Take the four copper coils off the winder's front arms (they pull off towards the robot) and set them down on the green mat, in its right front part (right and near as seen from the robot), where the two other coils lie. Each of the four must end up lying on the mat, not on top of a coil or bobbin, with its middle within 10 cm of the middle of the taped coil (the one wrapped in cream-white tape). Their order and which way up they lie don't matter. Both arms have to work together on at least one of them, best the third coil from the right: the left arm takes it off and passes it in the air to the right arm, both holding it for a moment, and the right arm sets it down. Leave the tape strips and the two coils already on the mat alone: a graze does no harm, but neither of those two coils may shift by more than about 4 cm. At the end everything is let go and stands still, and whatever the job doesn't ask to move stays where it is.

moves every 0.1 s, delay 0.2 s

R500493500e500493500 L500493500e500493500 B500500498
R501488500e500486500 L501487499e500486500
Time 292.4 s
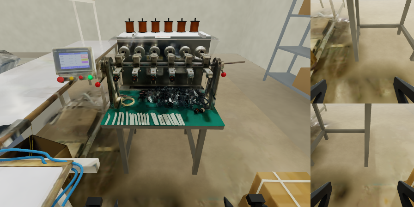C531 R571656325502533595600500498089e563649166 L445657324500534594600503499089e450648165 E500531

R501483500e500480500 L501481500e500480500
R501481499e500478500 L500479500e500478500
R501480500e500478500 L500478499e500478500
R501480500e500478500 L501478500e500478500
R501480499e500478500 L501478500e500478500
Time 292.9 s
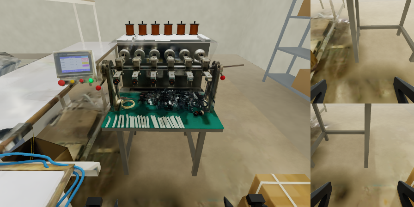C531 R577652328500532595600500500089e572646169 L451653326498534594600503501089e459645166 E500531

R501479500e500478500 L500479499e500478500
R501480500e500478500 L500479500e500478500
R501480499e500477500 L501478500e500478500
R501480500e500477500 L501478499e500477500
R501480500e500478500 L500478499e500478500
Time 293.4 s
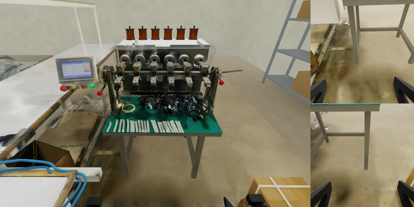C532 R577655330500532595600500500089e572649170 L451655327498534594600503501089e458648168 E500531

R501480499e500478500 L500479500e500478500
R501480500e500478500 L501479500e500478500
R501480500e500477500 L501479499e500477500
R501479499e500477500 L500478500e500477500
R500479499e500478500 L500478500e500478500
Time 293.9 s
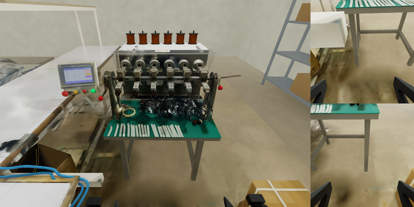C531 R577655329501532595600500499089e571649170 L452655327499534594600503500089e458648168 E500531

R500480499e500478500 L501478499e500478500
R501480500e500478500 L501479499e500478500
R501480500e500477500 L500479499e500477500
R501480500e500477500 L500478500e500477500
R501480499e500477500 L501478500e500478500
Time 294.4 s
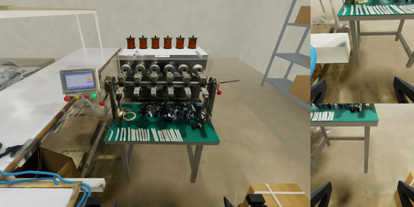C531 R576654330501532595600500499089e570647171 L450654328499534594600503500089e456646169 E500531

R501479499e500478499 L501479499e500478500
R501480500e500478500 L500479499e500478500
R501480500e500478500 L500479500e500478500
R501480499e500477500 L501479500e500478500
R501480499e500478500 L501479499e500478500
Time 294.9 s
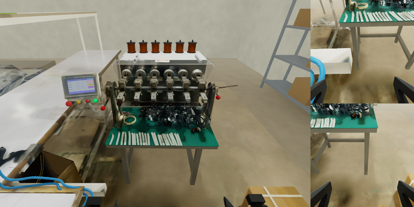C531 R575651330500532595600500499089e569645171 L449652327499534594600503500089e456644168 E500531

R501480500e500478500 L500478500e500478500
R501480500e500477500 L500479500e500477500
R501480499e500477500 L500479499e500477500
R501480499e500478500 L500478499e500478500
R501480500e500478500 L501478500e500478500
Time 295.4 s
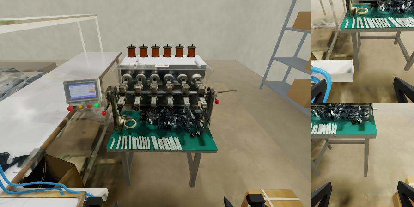C532 R571658328502532595600500498089e563652168 L446659327500534594600503499089e450651168 E500531

R501480500e500478500 L501479500e500478500
R501480499e500477499 L500479499e500477500
R501480500e500478500 L500479500e500478500
R501480499e500478500 L501479500e500478500
R500480499e500478500 L501478499e500478500
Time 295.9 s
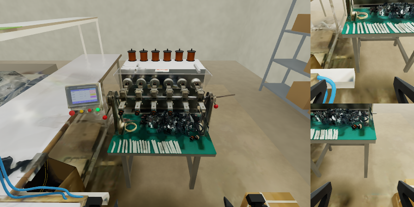C531 R577660329501532595600500499089e571654169 L452661327499534594600503500089e458653168 E500531

R500480500e500477500 L500478499e500477500
R501480500e500477500 L500479500e500477500
R501480499e500477500 L501479500e500477500
R501479499e500478500 L501478499e500478500
R501480500e500478500 L500478499e500478500
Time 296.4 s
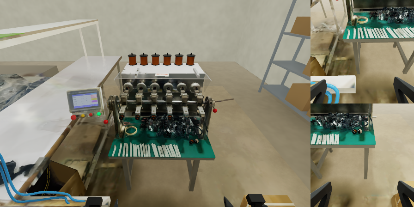C531 R577653329502532595600500498089e568647169 L451654329500534594600503498089e454646169 E500531

R501480500e500478500 L500479500e500478500
R501480499e500477499 L501479500e500478500
R501485499e500483499 L500485499e500483500
R501493500e500490500 L500491499e500490500
Re500495500 L501497500e500495500
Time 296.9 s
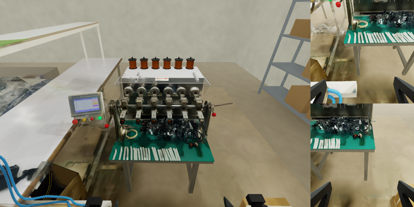C531 R576653328501532595600500499089e569647169 L450653327499534594600503499089e455646167 E500531

Re500497500 Le500497500
Re500497499 Le500497500
Re500497499 Le500497500
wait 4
B505500499
B510500500
B515500500
B518500500
B520500500
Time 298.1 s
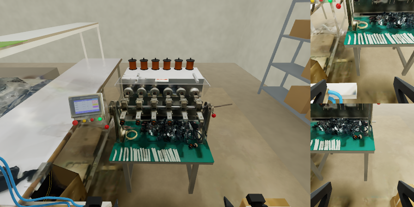C531 R578654331500532595600500500089e573648172 L452655328498534594600503501089e460647169 E500531

B520500500
B520500500
B520500500
B519500500
B519500500
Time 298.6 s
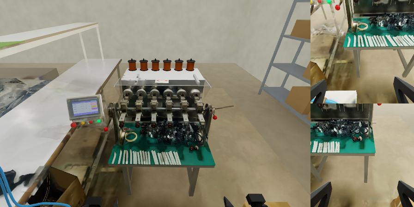C531 R581657329501532595600500498089e574651169 L455657328500534594600503499089e461650168 E500531

B519500500
B519500500
B520500500
B520500500
B520500500
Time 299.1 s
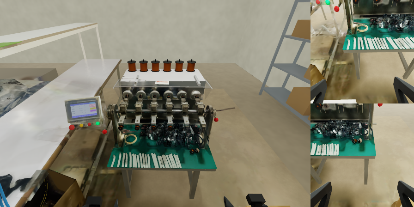C531 R574657330501532595600500499089e567651171 L448657329499534594600503499089e453650169 E500531

B520500500
B519500499
B519500500
B519500500
B519500500
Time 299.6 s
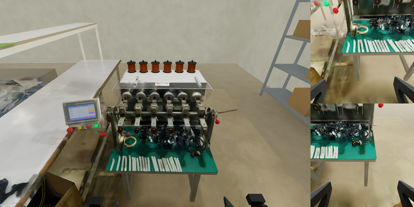C531 R577652326501532595600500499089e569646167 L451653325499534594600503499089e456645166 E500531

B520500500
B520500500
B520500500
B520500500
B519500500
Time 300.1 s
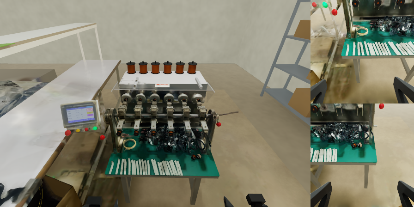C532 R580656327500532595600500500089e574650167 L454656324499534594600503500089e461649165 E500531

B519500500
B519500500
B519500500
B520500500
B520500500
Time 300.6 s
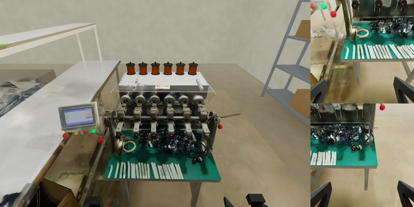C531 R576655330501532595600500499089e570648171 L450655328499534594600503500089e457648169 E500531

B520500500
B520500500
B519500500
B519500500
B519500500
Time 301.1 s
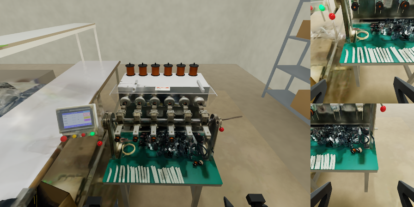C531 R577656330500532595600500499089e572650171 L452656328499534594600503500089e458649168 E500531

B519500500
B520500499
B520500500
B520500500
B520500500
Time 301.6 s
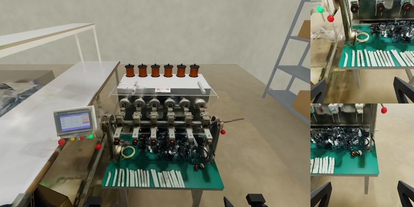C532 R576653331500532595600500500089e571647171 L450653328498534594600503501089e458646168 E500531

B519500500
B519500500
B519500500
B519500500
B520500500
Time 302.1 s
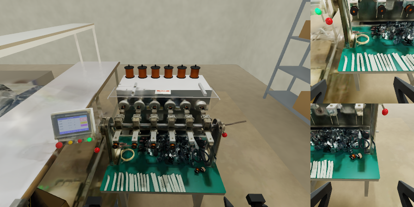C532 R578656332501532595600500499089e572650173 L452656330499534594600503500089e458649171 E500531

B520500500
B520500500
B520500500
B519500500
B519500500
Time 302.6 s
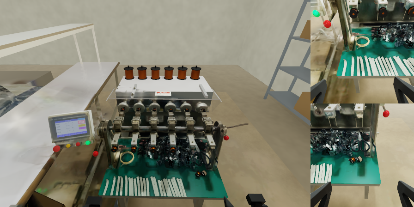C532 R578656331500532595600500500089e573650171 L453657328499534594600503500089e459649169 E500531

B519500500
B519500500
B520500500
B520500500
B515500500
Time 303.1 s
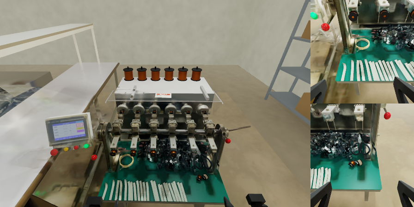C531 R581656327500532595600500499089e575650168 L455656325499534594600503500089e461649166 E500531

B510500500
B505500500
hold
hold
hold
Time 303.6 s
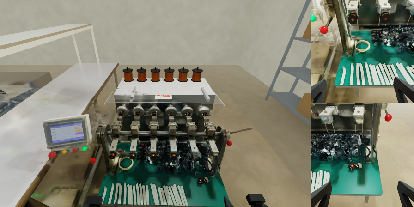C531 R578654329500532595600500500089e572648170 L452655327498534594600503500089e459648168 E500533

E501596
E501596
E500552
E500508
hold
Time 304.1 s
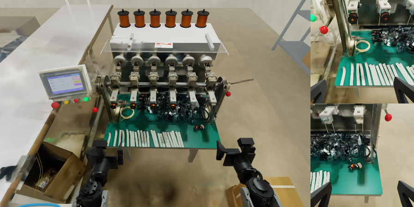C549 R575652326501532595600500499089e569646166 L449653324499534594600503500089e455645164 E500549

hold
R490499506 L505499509502500500500
R480498512 L510499518503500500500
R466497521499500500492 L514499527504501499490
R459495527500500501492 L513496530506500499490
R455494531500500501489e487510534 L514497530506500499490
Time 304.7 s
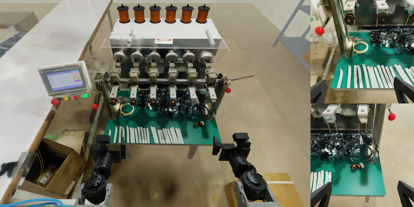C550 R570653328501534594600500499087e567647169 L452653327500532595600503499087e456646168 E500550

R456495532500501500493e489510536 L516498529505500499495e502508527
R455495532500500500490 L515498530505500500491e500507527
R457495532500501500494 L515497530505500500494
R455495531499501501490 L513497530505500500491
R469495520500500501493e502504527 L508497519504500500494e503503517
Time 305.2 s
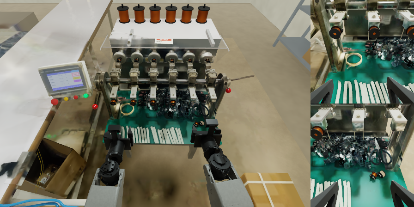C550 R548653342501535594600500499069e560652184 L460653341500524597600501499069e458651180 E500550

R472494520e507504528 L510497519504500499500
R487497513500500498495e515503520 L505498511502500500495e503501510
R481499518499500499495 L509500517502501500495
R467496522 L513497524505500499500
R466496522 L515498527505500499495
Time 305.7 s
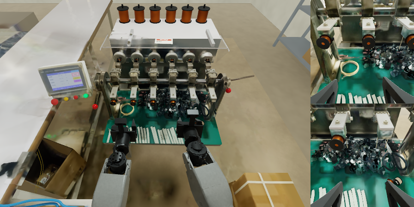C550 R533652351502536593600500498057e556654197 L464654350501519598600501499058e460653189 E500550

R471494519e496500527 L514496524504500499495
R487494510e505500517 L506496514
R498496506 L501496506
R508499502 L500498501
R503499500
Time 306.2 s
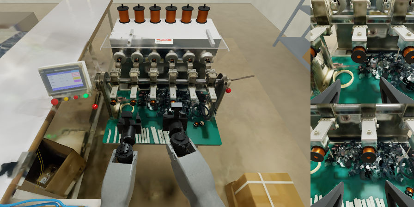C550 R519651359499537593600502500055e553654207 L469653360501514599600500499052e463654198 E500550

hold
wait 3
R501503510 L500500510
R501506520500501499500 L499501521
R500506528 L499500530500501500500e490501530
R499501532500502500500e507498534 L500496533e488501534
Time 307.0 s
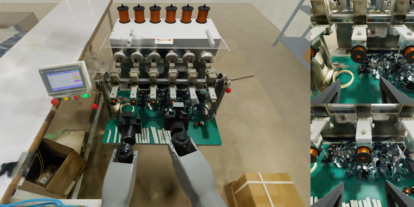C550 R520653360501537593600500499055e553654209 L469655361501514599600500499052e463654199 E500550

R498499528e510498532 L499496529
R496497525 L498497525
R501498520501500500495 L499498519
R501500515500500500495 L500498515
R499498509500500501460e508498511 L500497509501501500460e493499509
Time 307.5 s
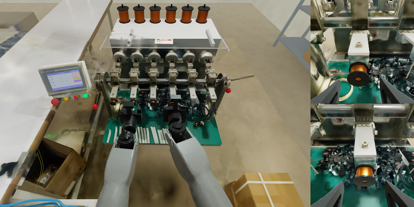C550 R520655373503537593600499497054e555653222 L469655375502514599600500498052e461655212 E500550

R498497504500499501460e508499507 L500497504501501500460e492499504
R500496503501499500465 L500498501500501500463
R500496502501500499472 L501498501500501500472
R500496502501500499472 L501498501500501500472
R500496502501500500472 L501498501500501500472
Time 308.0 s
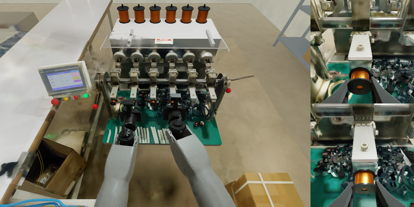C550 R520656375503538593600501497029e557653225 L469655377501513599600500499029e459655215 E500550

R500496496 L501497496
R499497490 L501498490
R500498486 L501499485
R500497484e512501490 L501498484
R500498486e514501493 L500500487
R500501490 L499500490
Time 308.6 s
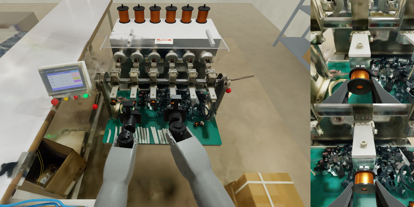C550 R521656373503537593600500497029e557653222 L469655374502513599600500498029e459655212 E500550

R502499491 L499500491
R499500490 L499499491
R499500490 L499500491e493499492
R500500490e508500495 L499501491e493499492
R500500493e509500498 L497500494
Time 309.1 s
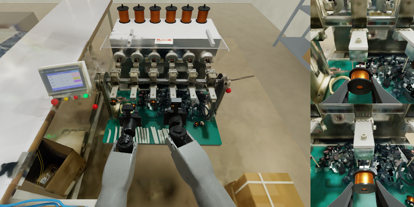C550 R520655368503537593600500497029e561654220 L469655370503513599600500497029e458655208 E500550

R500500496 L497500497
L498499499
R499499499 L498498500
R498499499 L498498500
R498499498 L498498500
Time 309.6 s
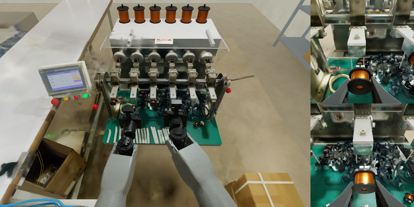C550 R521656367503537593600499497029e563654219 L470655368503514599600500497029e457655206 E500550

R499499499 L498499500
L499499500
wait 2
R511506500499499500490 L505501498499503500490
R522513501 L510503497498507499490
R539522502497499499490 L513505496497509499490
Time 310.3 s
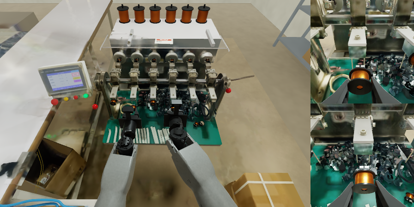C550 R520656366502537593600500497029e564654218 L470655368503513599600500497029e456655206 E500550

R550529502496500498490 L513506496496509500490
R553532502496499498490 L515506495496510500490
R552534501496498499490 L515505496497510499490
R552534501497498499490 L513505496497510499490
R554533502497499498490 L513505496496510499490
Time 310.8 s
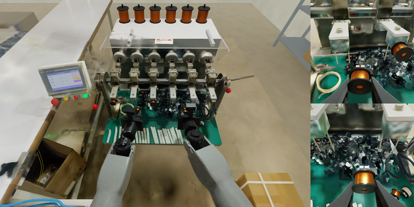C550 R539667367500541591600501500029e576654216 L476657366518518597598498482029e451655206 E500550

R553534501496499498490 L514505497496510500490
R553532502496498499490 L513504497497509500490
R553532502496498499490 L514504497497510499490
R554532502496499498490e521494501 L514505497496510499490
R548532503497499498490e515495503 L513505497496510500490
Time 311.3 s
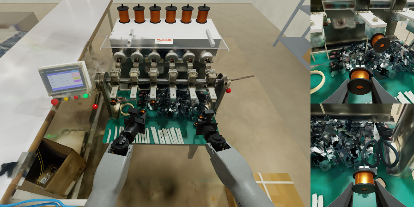C550 R563683369496546589600501504029e590652215 L482660364535523591594494465029e445654207 E500550

R540532504 L513504497497509499490
R524532505498499499490 L513504497497509499490
R516529509 L514505497496510499490
R507523511 L514505497497510500490
R501520510 L512503498497509500490
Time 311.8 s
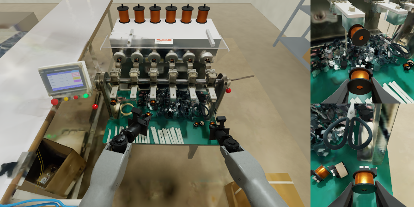C550 R583700370496550587600500505029e597650217 L489663361550527582586490450029e440653210 E500550

R500516506 L513504497497510499490
R497514503 L514504497497510499490
R496507501 L513505497496509499490
R497502501 L512504497496509499490
R499499501500500500514 L513504497497510499490
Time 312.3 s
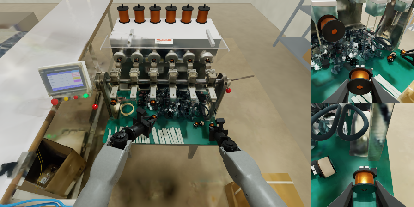C550 R585709372496550587600499505029e596650221 L496666359564530571576486437029e436652215 E500550

R499498502500500500514 L513504497497510500490
R499498502500499500513 L512504498497510500490
R499498501 L512503498497509499490
R500487496 L512503498497509499490
R501477491 L513504497496510499490
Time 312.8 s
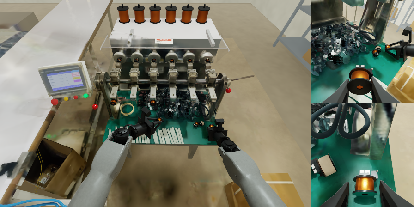C550 R584709373496550587600499505041e596650221 L503668357576533557564481426029e432651222 E500550

R498466486501498500500 L513504497496510499490
R502465483502497498500 L512503499497509500490
R497475483506493495500 L512503498497509500490
R490486485509489493500 L513504497497510499490
R486494486509487492500 L512504497497509499490
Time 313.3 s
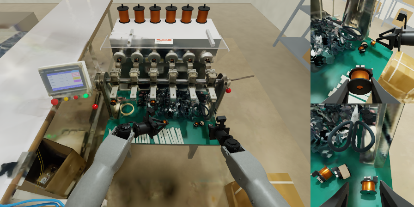C550 R581695369493546588600498509041e600650215 L510671355584534541550475417029e431649229 E500550

R485497486509487492500 L512504498497509499490
R487494488510487492500 L512503498496510499490
R487492489511487491500 L513502499497510499490
R487493489511487491505 L512501500497509499490
R486494489510486492505 L513501498497509499490
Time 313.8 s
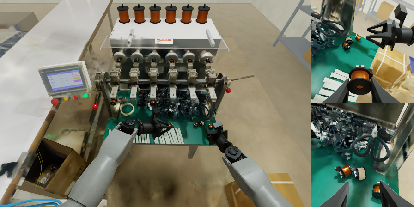C550 R573691363478531593594481528041e608647210 L516674352591535523535469412029e431647237 E500550

R487495489510486492500 L514503497497509499490
R488494489510487492500 L514502498497509499490
R489495490510487492500 L515502498497510499490
R487493491510487492500 L515501498497510499490
R488493492510487491500e508495504 L514501499498509499490
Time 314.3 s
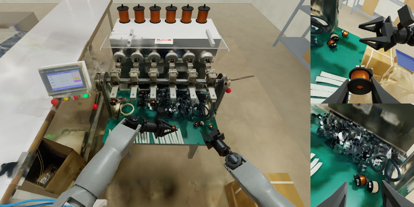C550 R563687357459517590581462544045e615644210 L521677350594535506520463409029e433644246 E500550

R488493492511487491500 L513501499498508499490
R487494491511487492505 L508500500498505499490
R486495490510487492505 L504498501
R488493491510488492500 L502499500
R488492492511488492500
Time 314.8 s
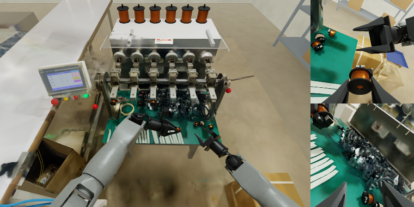C550 R554684352440507580562442552048e618642212 L526679350594533493508459409029e436642253 E500550

R488493492511487492500 L501498499
R488494492511487492500 L501498499
R488493493511487492500
R487492493510488492500
R488492493510488492505
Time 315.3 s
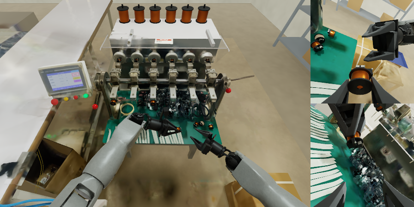C550 R545681347423502564541424550049e621640216 L527678349594533493508459409029e436642254 E500550

R488492492510488493505
R491494494508491494500
R495496497506494496500e511490513
R499499498502497498500e511491510
R505500501500498497500
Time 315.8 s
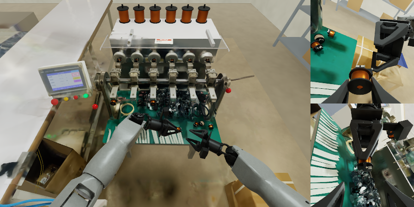C550 R538677343413501549523412543053e622639221 L527678349594532493507459409029e436642254 E500550

R508498504
R505499502
R503500501
R503500500
R503500500
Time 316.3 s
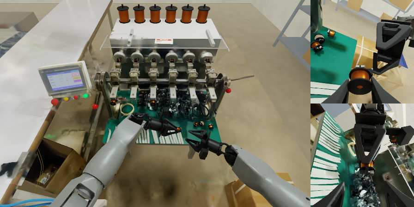C550 R537677342411502546520411542053e625637223 L527678349594532493507459409029e436642254 E500550

R502500500
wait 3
R492500508
R485501514501501500500
R485498513
R481496510e492501514
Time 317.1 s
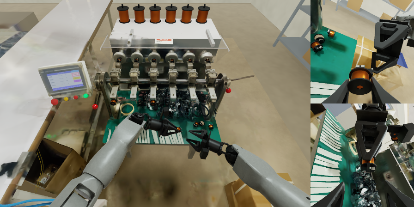C550 R538679344412504547519411542053e625637224 L527678349594532493507459409029e436642254 E500550

R482498508e495499515
R486498510
R492496511
R492497507
R491498504
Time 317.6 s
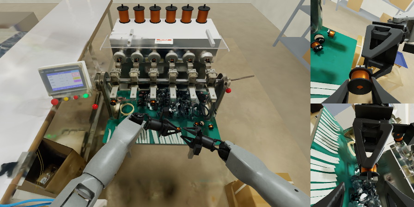C550 R532679348412503547519411542053e621638230 L527678349594532493507459409029e436642254 E500550

R490499504e500497510
R490498504e501496511
R491497505
R496495506
R497497504500500501460
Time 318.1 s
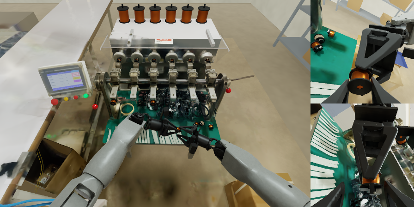C550 R527679350411503546519411542053e620638233 L527678349594532493507459409029e436642254 E500550

R497498501500500501460
R497498500500500501461
R496499500500500500471
R496499499500500500471
R496499499500500500471
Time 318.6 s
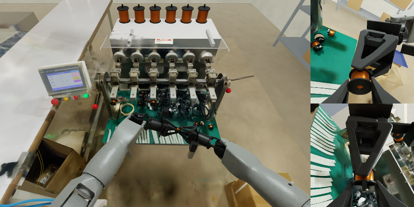C550 R528678351412502547520411542030e620638234 L527679349594533493507459409029e437642254 E500550

R497499500
R498499500
R498499500
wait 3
L501499500500500500519
L501499500501500500519
L501499500501500500517
R501498499
R502498499
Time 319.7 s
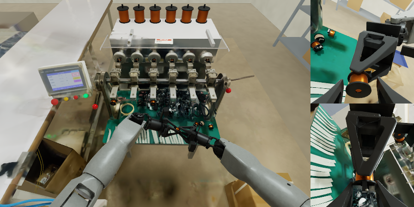C550 R527679352412503548520411542030e619638234 L527678349594533493507459409045e436642254 E500550

R502499500
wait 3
R514500495499502502490 L487495501500499501500
R527500490497505504490 L474490502
R531505493493512507490 L466489504500495501500
R528511499490517508490 L462491506501492502500
R520511502489518511490 L469495501501491503500
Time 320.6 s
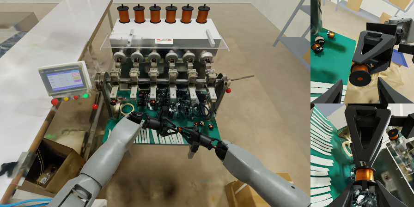C550 R532678351415500552526413543030e621638231 L523675350594533494508461408046e434642252 E500550

R513506501489517512490 L476496499501490503500
R512507502489518512490 L479495499501489502500
R514506503489519512490 L480495499502489502500
R515507503489519512490 L480496499502490503500
R514507502489518512490 L478496499501490503500
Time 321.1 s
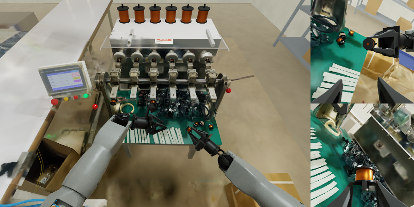C550 R545682353436499577555429544030e620640220 L509671353592537513527465410046e425643243 E500550

R514507503490518512490 L478495500501489503500
R515507503490518512490 L479494500502489502500
R514507503489518512490 L481496499502489502500
R513507503489519512490 L481497499501489502500
R514507504490519512490 L481496499501490502500
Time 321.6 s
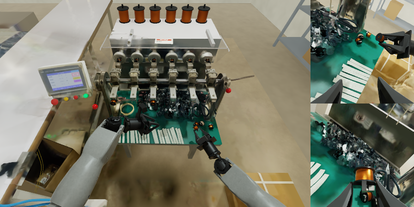C550 R555686356465505594581451532030e613645212 L498668355586540533546471416046e422645233 E500550

R513507504490518513490 L481494500501490503500
R513506503489518513490 L480494501502489503500
R514506503489518512490 L481494500502489502500
R513506504490518512490 L481495499501489502500
R513506504490519512490 L483496499501490502500
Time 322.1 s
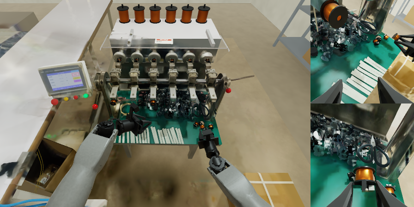C550 R565690359496520598596474509030e601649207 L487665357575542551563477426046e421647224 E500550

R513506504490519512490 L483495500502490502500
R511506505490518513490 L481495501502489503500
R511508506490517512490 L481495501502489502500
R511509508491517511490 L482494500502489502500
R508515510494512508490 L483495501501490502500
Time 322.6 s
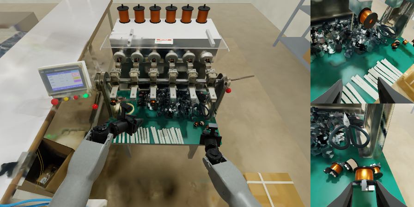C550 R574695361522540589597493479030e586653208 L477663358561543566578482439046e423648216 E500550

R504523510496506505490 L485496500501491502500
R501527508498502503490 L485496501501492502500
R502525506e490499511 L485495501502492502500
R501519503 L484495501502491502500
R498513502 L484495501501491502500
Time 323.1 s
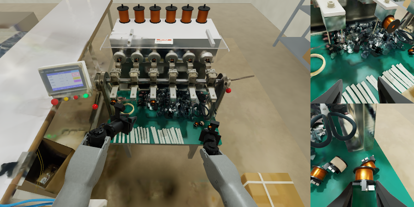C550 R578704365530549582594500465030e577654215 L468660359547542577587488453046e427650210 E500550

R498505502 L485496500501491501500
R498499503 L485495501502491502500
R498497503500500500514 L485495501502491502505
R498498502500500500513 L486495501501492502505
R498498501500500500512 L484494501502491502500
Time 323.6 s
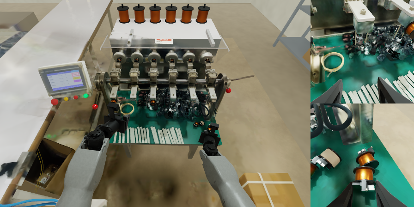C550 R579709365531550581593501464030e575654216 L460658360532541585594492468047e432651207 E500550

L483494502502491502500
R498489495 L484496501501491501500
R497478492 L485496501502491501500
R491466489 L484494502502491502500
R487462487501499500500 L484495501502491502500
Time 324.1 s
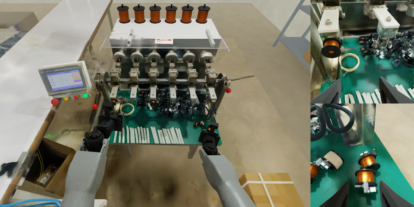C550 R578707365531550581593500464041e574654216 L451655362517539590599497483051e437653206 E500550

R472464490501497500500 L485494501502492502500
R457467494502495499500 L486495501501493501500
R446470497502493500500 L493497501500496501500
R444470498502493501500 L497498500
R448471499503494500505
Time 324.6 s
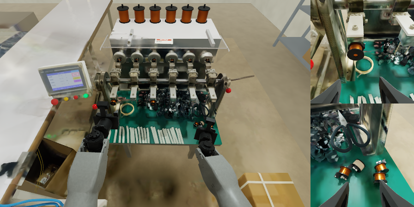C550 R565689361527547584595500469041e572655210 L444653363503537593600500497051e442653205 E500550

R448470501503494500505
R447470501502494500500e479499504
R447467503503494500500
R446467503503494500500
R445469502503494500500
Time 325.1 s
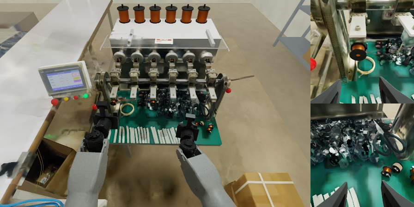C550 R537676361517544588598500481045e564655210 L444653362502537593600501498051e443654205 E500550

R447468502503494500505
R447468502503494500505
R450469502503494500500
R472480503502497500500e498498514 Le498499500
R473482502501497500500
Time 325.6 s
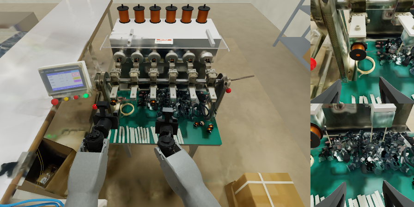C550 R509662361507539592600500492049e555654215 L444653362502537593600501498051e443654205 E500550

R474483503501497499500
R475483503502497499500
R483490501
R493495500
hold
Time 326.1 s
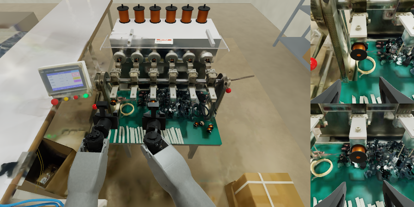C550 R495653361502536593600500498049e551653220 L443653362501537593600501498051e443654205 E500550

R503501500
R503501500
R503501500
R502500500
hold
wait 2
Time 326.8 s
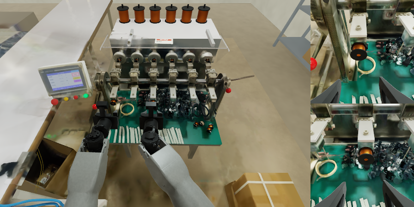C550 R493652361501536593600501499049e550653221 L443653362501537593600501498051e443654206 E500550

R501502509 L500501510
R502503519 L499502519
R503503526499501500500 L499502527501500499500
R503499528 L499499529
R498497523 L501500525
R496497519e503495522 L502500521
R496497515e505496519 L502499516
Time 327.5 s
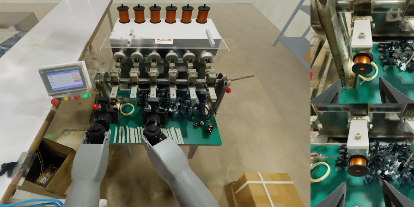C550 R496656371503537593600499497049e550652228 L442655372501537593600500499051e443653214 E500550

R498496514 L501499513
R501497508501500500460 L502498508500501500460
R500499503500500501460 L502499503500501500460
R500499500500500501465 L502499501500500500464
R500500500500500501472 L501500500500500500472
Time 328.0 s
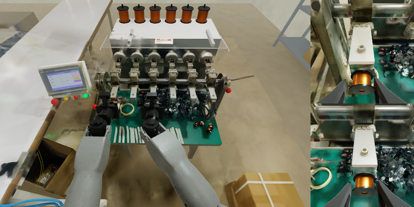C550 R495655376502537593600500498032e550650234 L443655378502536593600500498033e443653220 E500550

R500500500500500501472 L500500500500500500472
R500499500500500501472 L500499500500500500472
R500500495 L500499495
R500499489 L500500490
R500501484 L500500485
R500501483 L501500484
R500501487e508502492 L499500487
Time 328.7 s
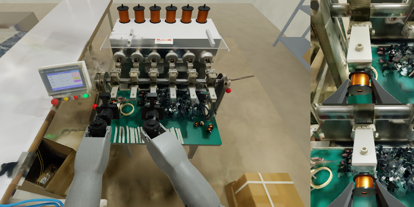C550 R495655375502537593600501498029e550651233 L443655376502536593600500498029e443653219 E500550

R499498490e507501495 L498499490
R500497491 L499499492
R500496492 L500499492
R500498491 L500499492
R500499491 L499500491
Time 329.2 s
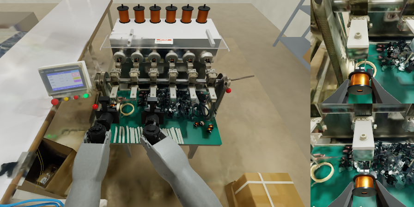C551 R495656370502538593600501498029e553652229 L443655371502536593600500498029e443654213 E500550

R500498493 L499499494
R499498496 L499499497
R500497498
R500497499
R499497499 L499498500
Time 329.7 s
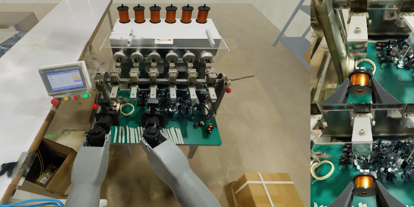C551 R495656367502538593600502497029e553652227 L444656368502537593600500498029e443654210 E500550

R499497499 L499498500
R499498499
R500498500
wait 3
R510505499
R521511497499500500490
R535520495498499499490
R546526495497499499490
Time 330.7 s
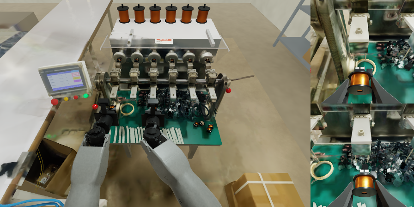C551 R496656367502537593600501498029e555653226 L443655368502536593600500498029e443654210 E500550

R552528495497499499490
R552528494497500500490
R549528494498499500490e530500482
R548527494498499500490
R549528493497499500490 L510503499500501500490
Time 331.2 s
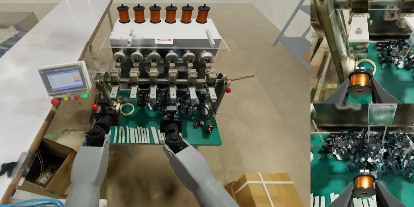C551 R518669364500542591600500500029e570654220 L443655368502536593600500498029e443654210 E500550

R549527493497499500490 L520506498499503500490
R551526494497499499490 L527509498499505501490
R551527494 L528510498499505501490
R549528494498499500490 L525510498499504501490
R549531493497499500490 L525510498499504500490
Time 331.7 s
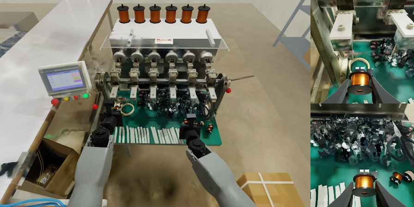C551 R541681362497545589600500503029e585653214 L450657368506537593600500493029e443654210 E500550

R543531495497499500490e518495493 L527510498499505500490
R537530498497500499490e512496496 L527510498499505501490
R523529502 L526509498499504501490
R508528505 L526508498500504500490
R502524506 L526508499500504500490
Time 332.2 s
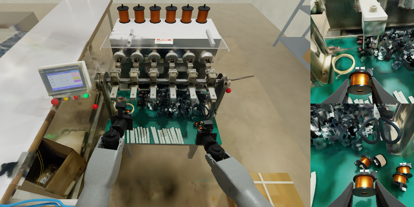C551 R563696360497549587600499504029e595651210 L463663367513540591599500485029e445654210 E500550

R499519508 L527509499499505501490
R497514505 L528509500499505501490
R496510504 L529508500500505501490
R497505502 L531509500500505500490
R498501502 L534511499499506500490
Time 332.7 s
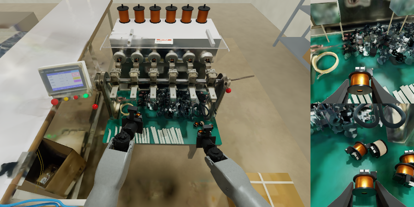C551 R564707362497550587600499504029e595651213 L476668365520541589597501477029e447654210 E500550

R498498502501500501514 L538512500499506501490
R498498502501500501514 L540512501499507501490
R498499502500500501512 L544513502499508500490
L546515503499508501490
R500488496 L550517504499508501490
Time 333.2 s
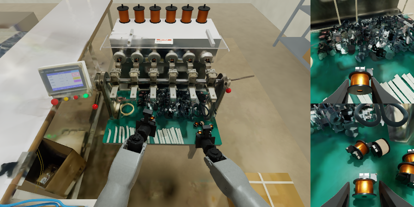C551 R564708362496549587600499504040e594651213 L495675364530544585594501466029e451654213 E500550

R501476491 L555517504499509501490
R504466485 L556518505499510501490
R510465482 L556518506499510501490
R526469476501502499516 L555518507499509501490
R536473472503502499516e521490464 L555517506499510500490
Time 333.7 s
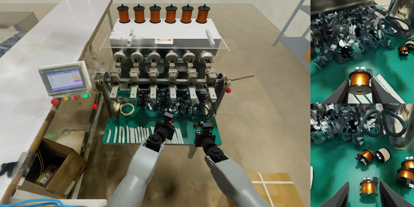C551 R562698359495549587600501505041e596651209 L521686365542547577587501452029e458654222 E500550

R543478467503503499523 L553517506499509500490
R544482465502503499516 L548518508499508501490
R540483466502502500521 L536520511499505501490
R538481469502502500514 L527520513500503500490
R532484476502501500514 L516520512
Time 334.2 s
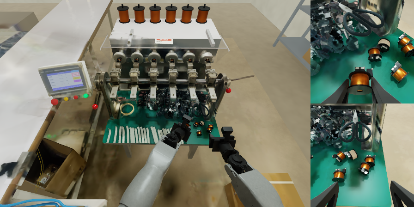C551 R581685346500544590600500500073e606647193 L546698367553550569579500439029e468651234 E500550

R523488481501501500508 L510520510e506492520
R511495489 L506516505e500494516
R502497495 L501512504
R499499498 L496505505
L498501503
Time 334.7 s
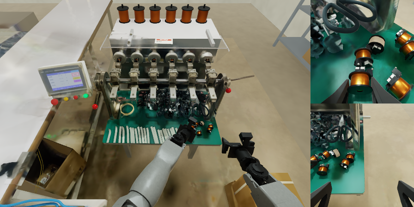C551 R593679338503542591600500497089e613641183 L554707370555550567577499437029e473648243 E500550

L500499501501500500514
L500499501501500501514
L500498501500500501512
hold
hold
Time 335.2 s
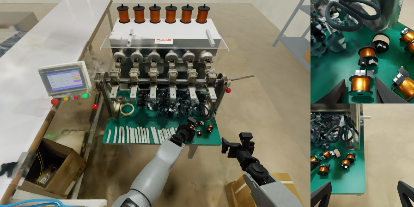C551 R593679338503542591600500497089e613641183 L553708371555549568578500437040e473648243 E500550

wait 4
L497488496
L495476493
L491467489501498499500
L487468484501497499500
L481471472501492499515e481510461
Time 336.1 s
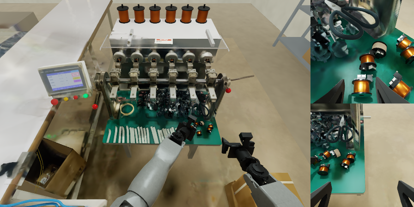C551 R593679338503542591600500497089e613641183 L552701371554549568578501437041e470649240 E500550

L476475463502486499515e484511449
L475480455502484498523
L475484450501483497516
Re498500499 L485491466500489498521e497503459
L485487468501488498514e498501461
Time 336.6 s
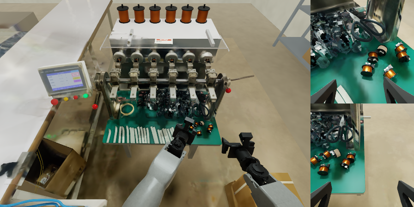C551 R593679338503542591600500497089e613641183 L541687357540545579589502454066e464654222 E500550

Re498500500 L490488483502492499507e493500481
Re499500500 L496495491e488499496
Re499499500 L499504498e484499508
L486490489501493500500
Re499499500 L487488490502493500508e493499487
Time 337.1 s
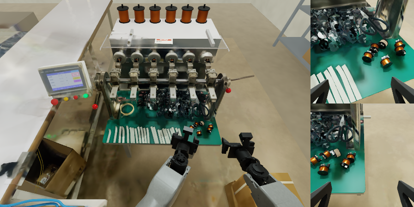C551 R593679338503542591600500497089e613641183 L538684346531544584594500466082e462655208 E500550

L492493481501494499508
Re499499500 L499500486500498499505e493499492
Re499499500 L496499495e488499502
L493495493500497500500
L492492496501496500500
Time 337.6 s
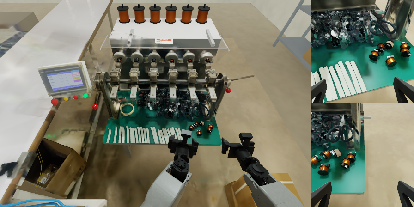C551 R593679338503542591600500497089e613641183 L534680341523542587597500474089e458655204 E500550

L497496496
L501501498
hold
hold
hold
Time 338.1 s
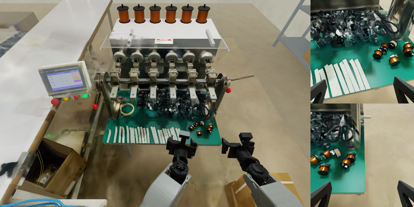C551 R593679338503542591600500497089e613641183 L531679340520542588597500478089e456655204 E500550

hold
hold
hold
hold
hold
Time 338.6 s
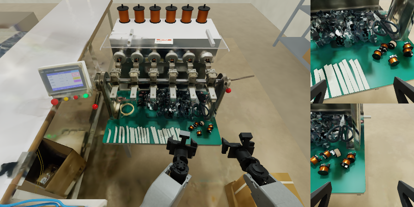C551 R593679338503542591600500497089e613641183 L531679340520542588597500478089e456655204 E500550

hold
hold
hold
hold
hold
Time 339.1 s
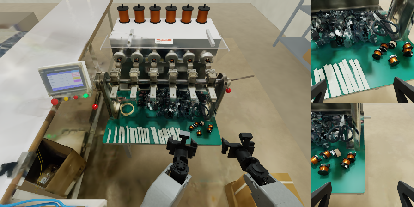C551 R593679338503542591600500497089e613641183 L531679340520542588597500478089e456655204 E500550

hold
hold
hold
hold
hold
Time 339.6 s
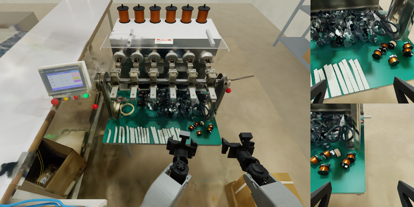C551 R593679338503542591600500497089e613641183 L531679340520542588597500478089e456655204 E500550

done
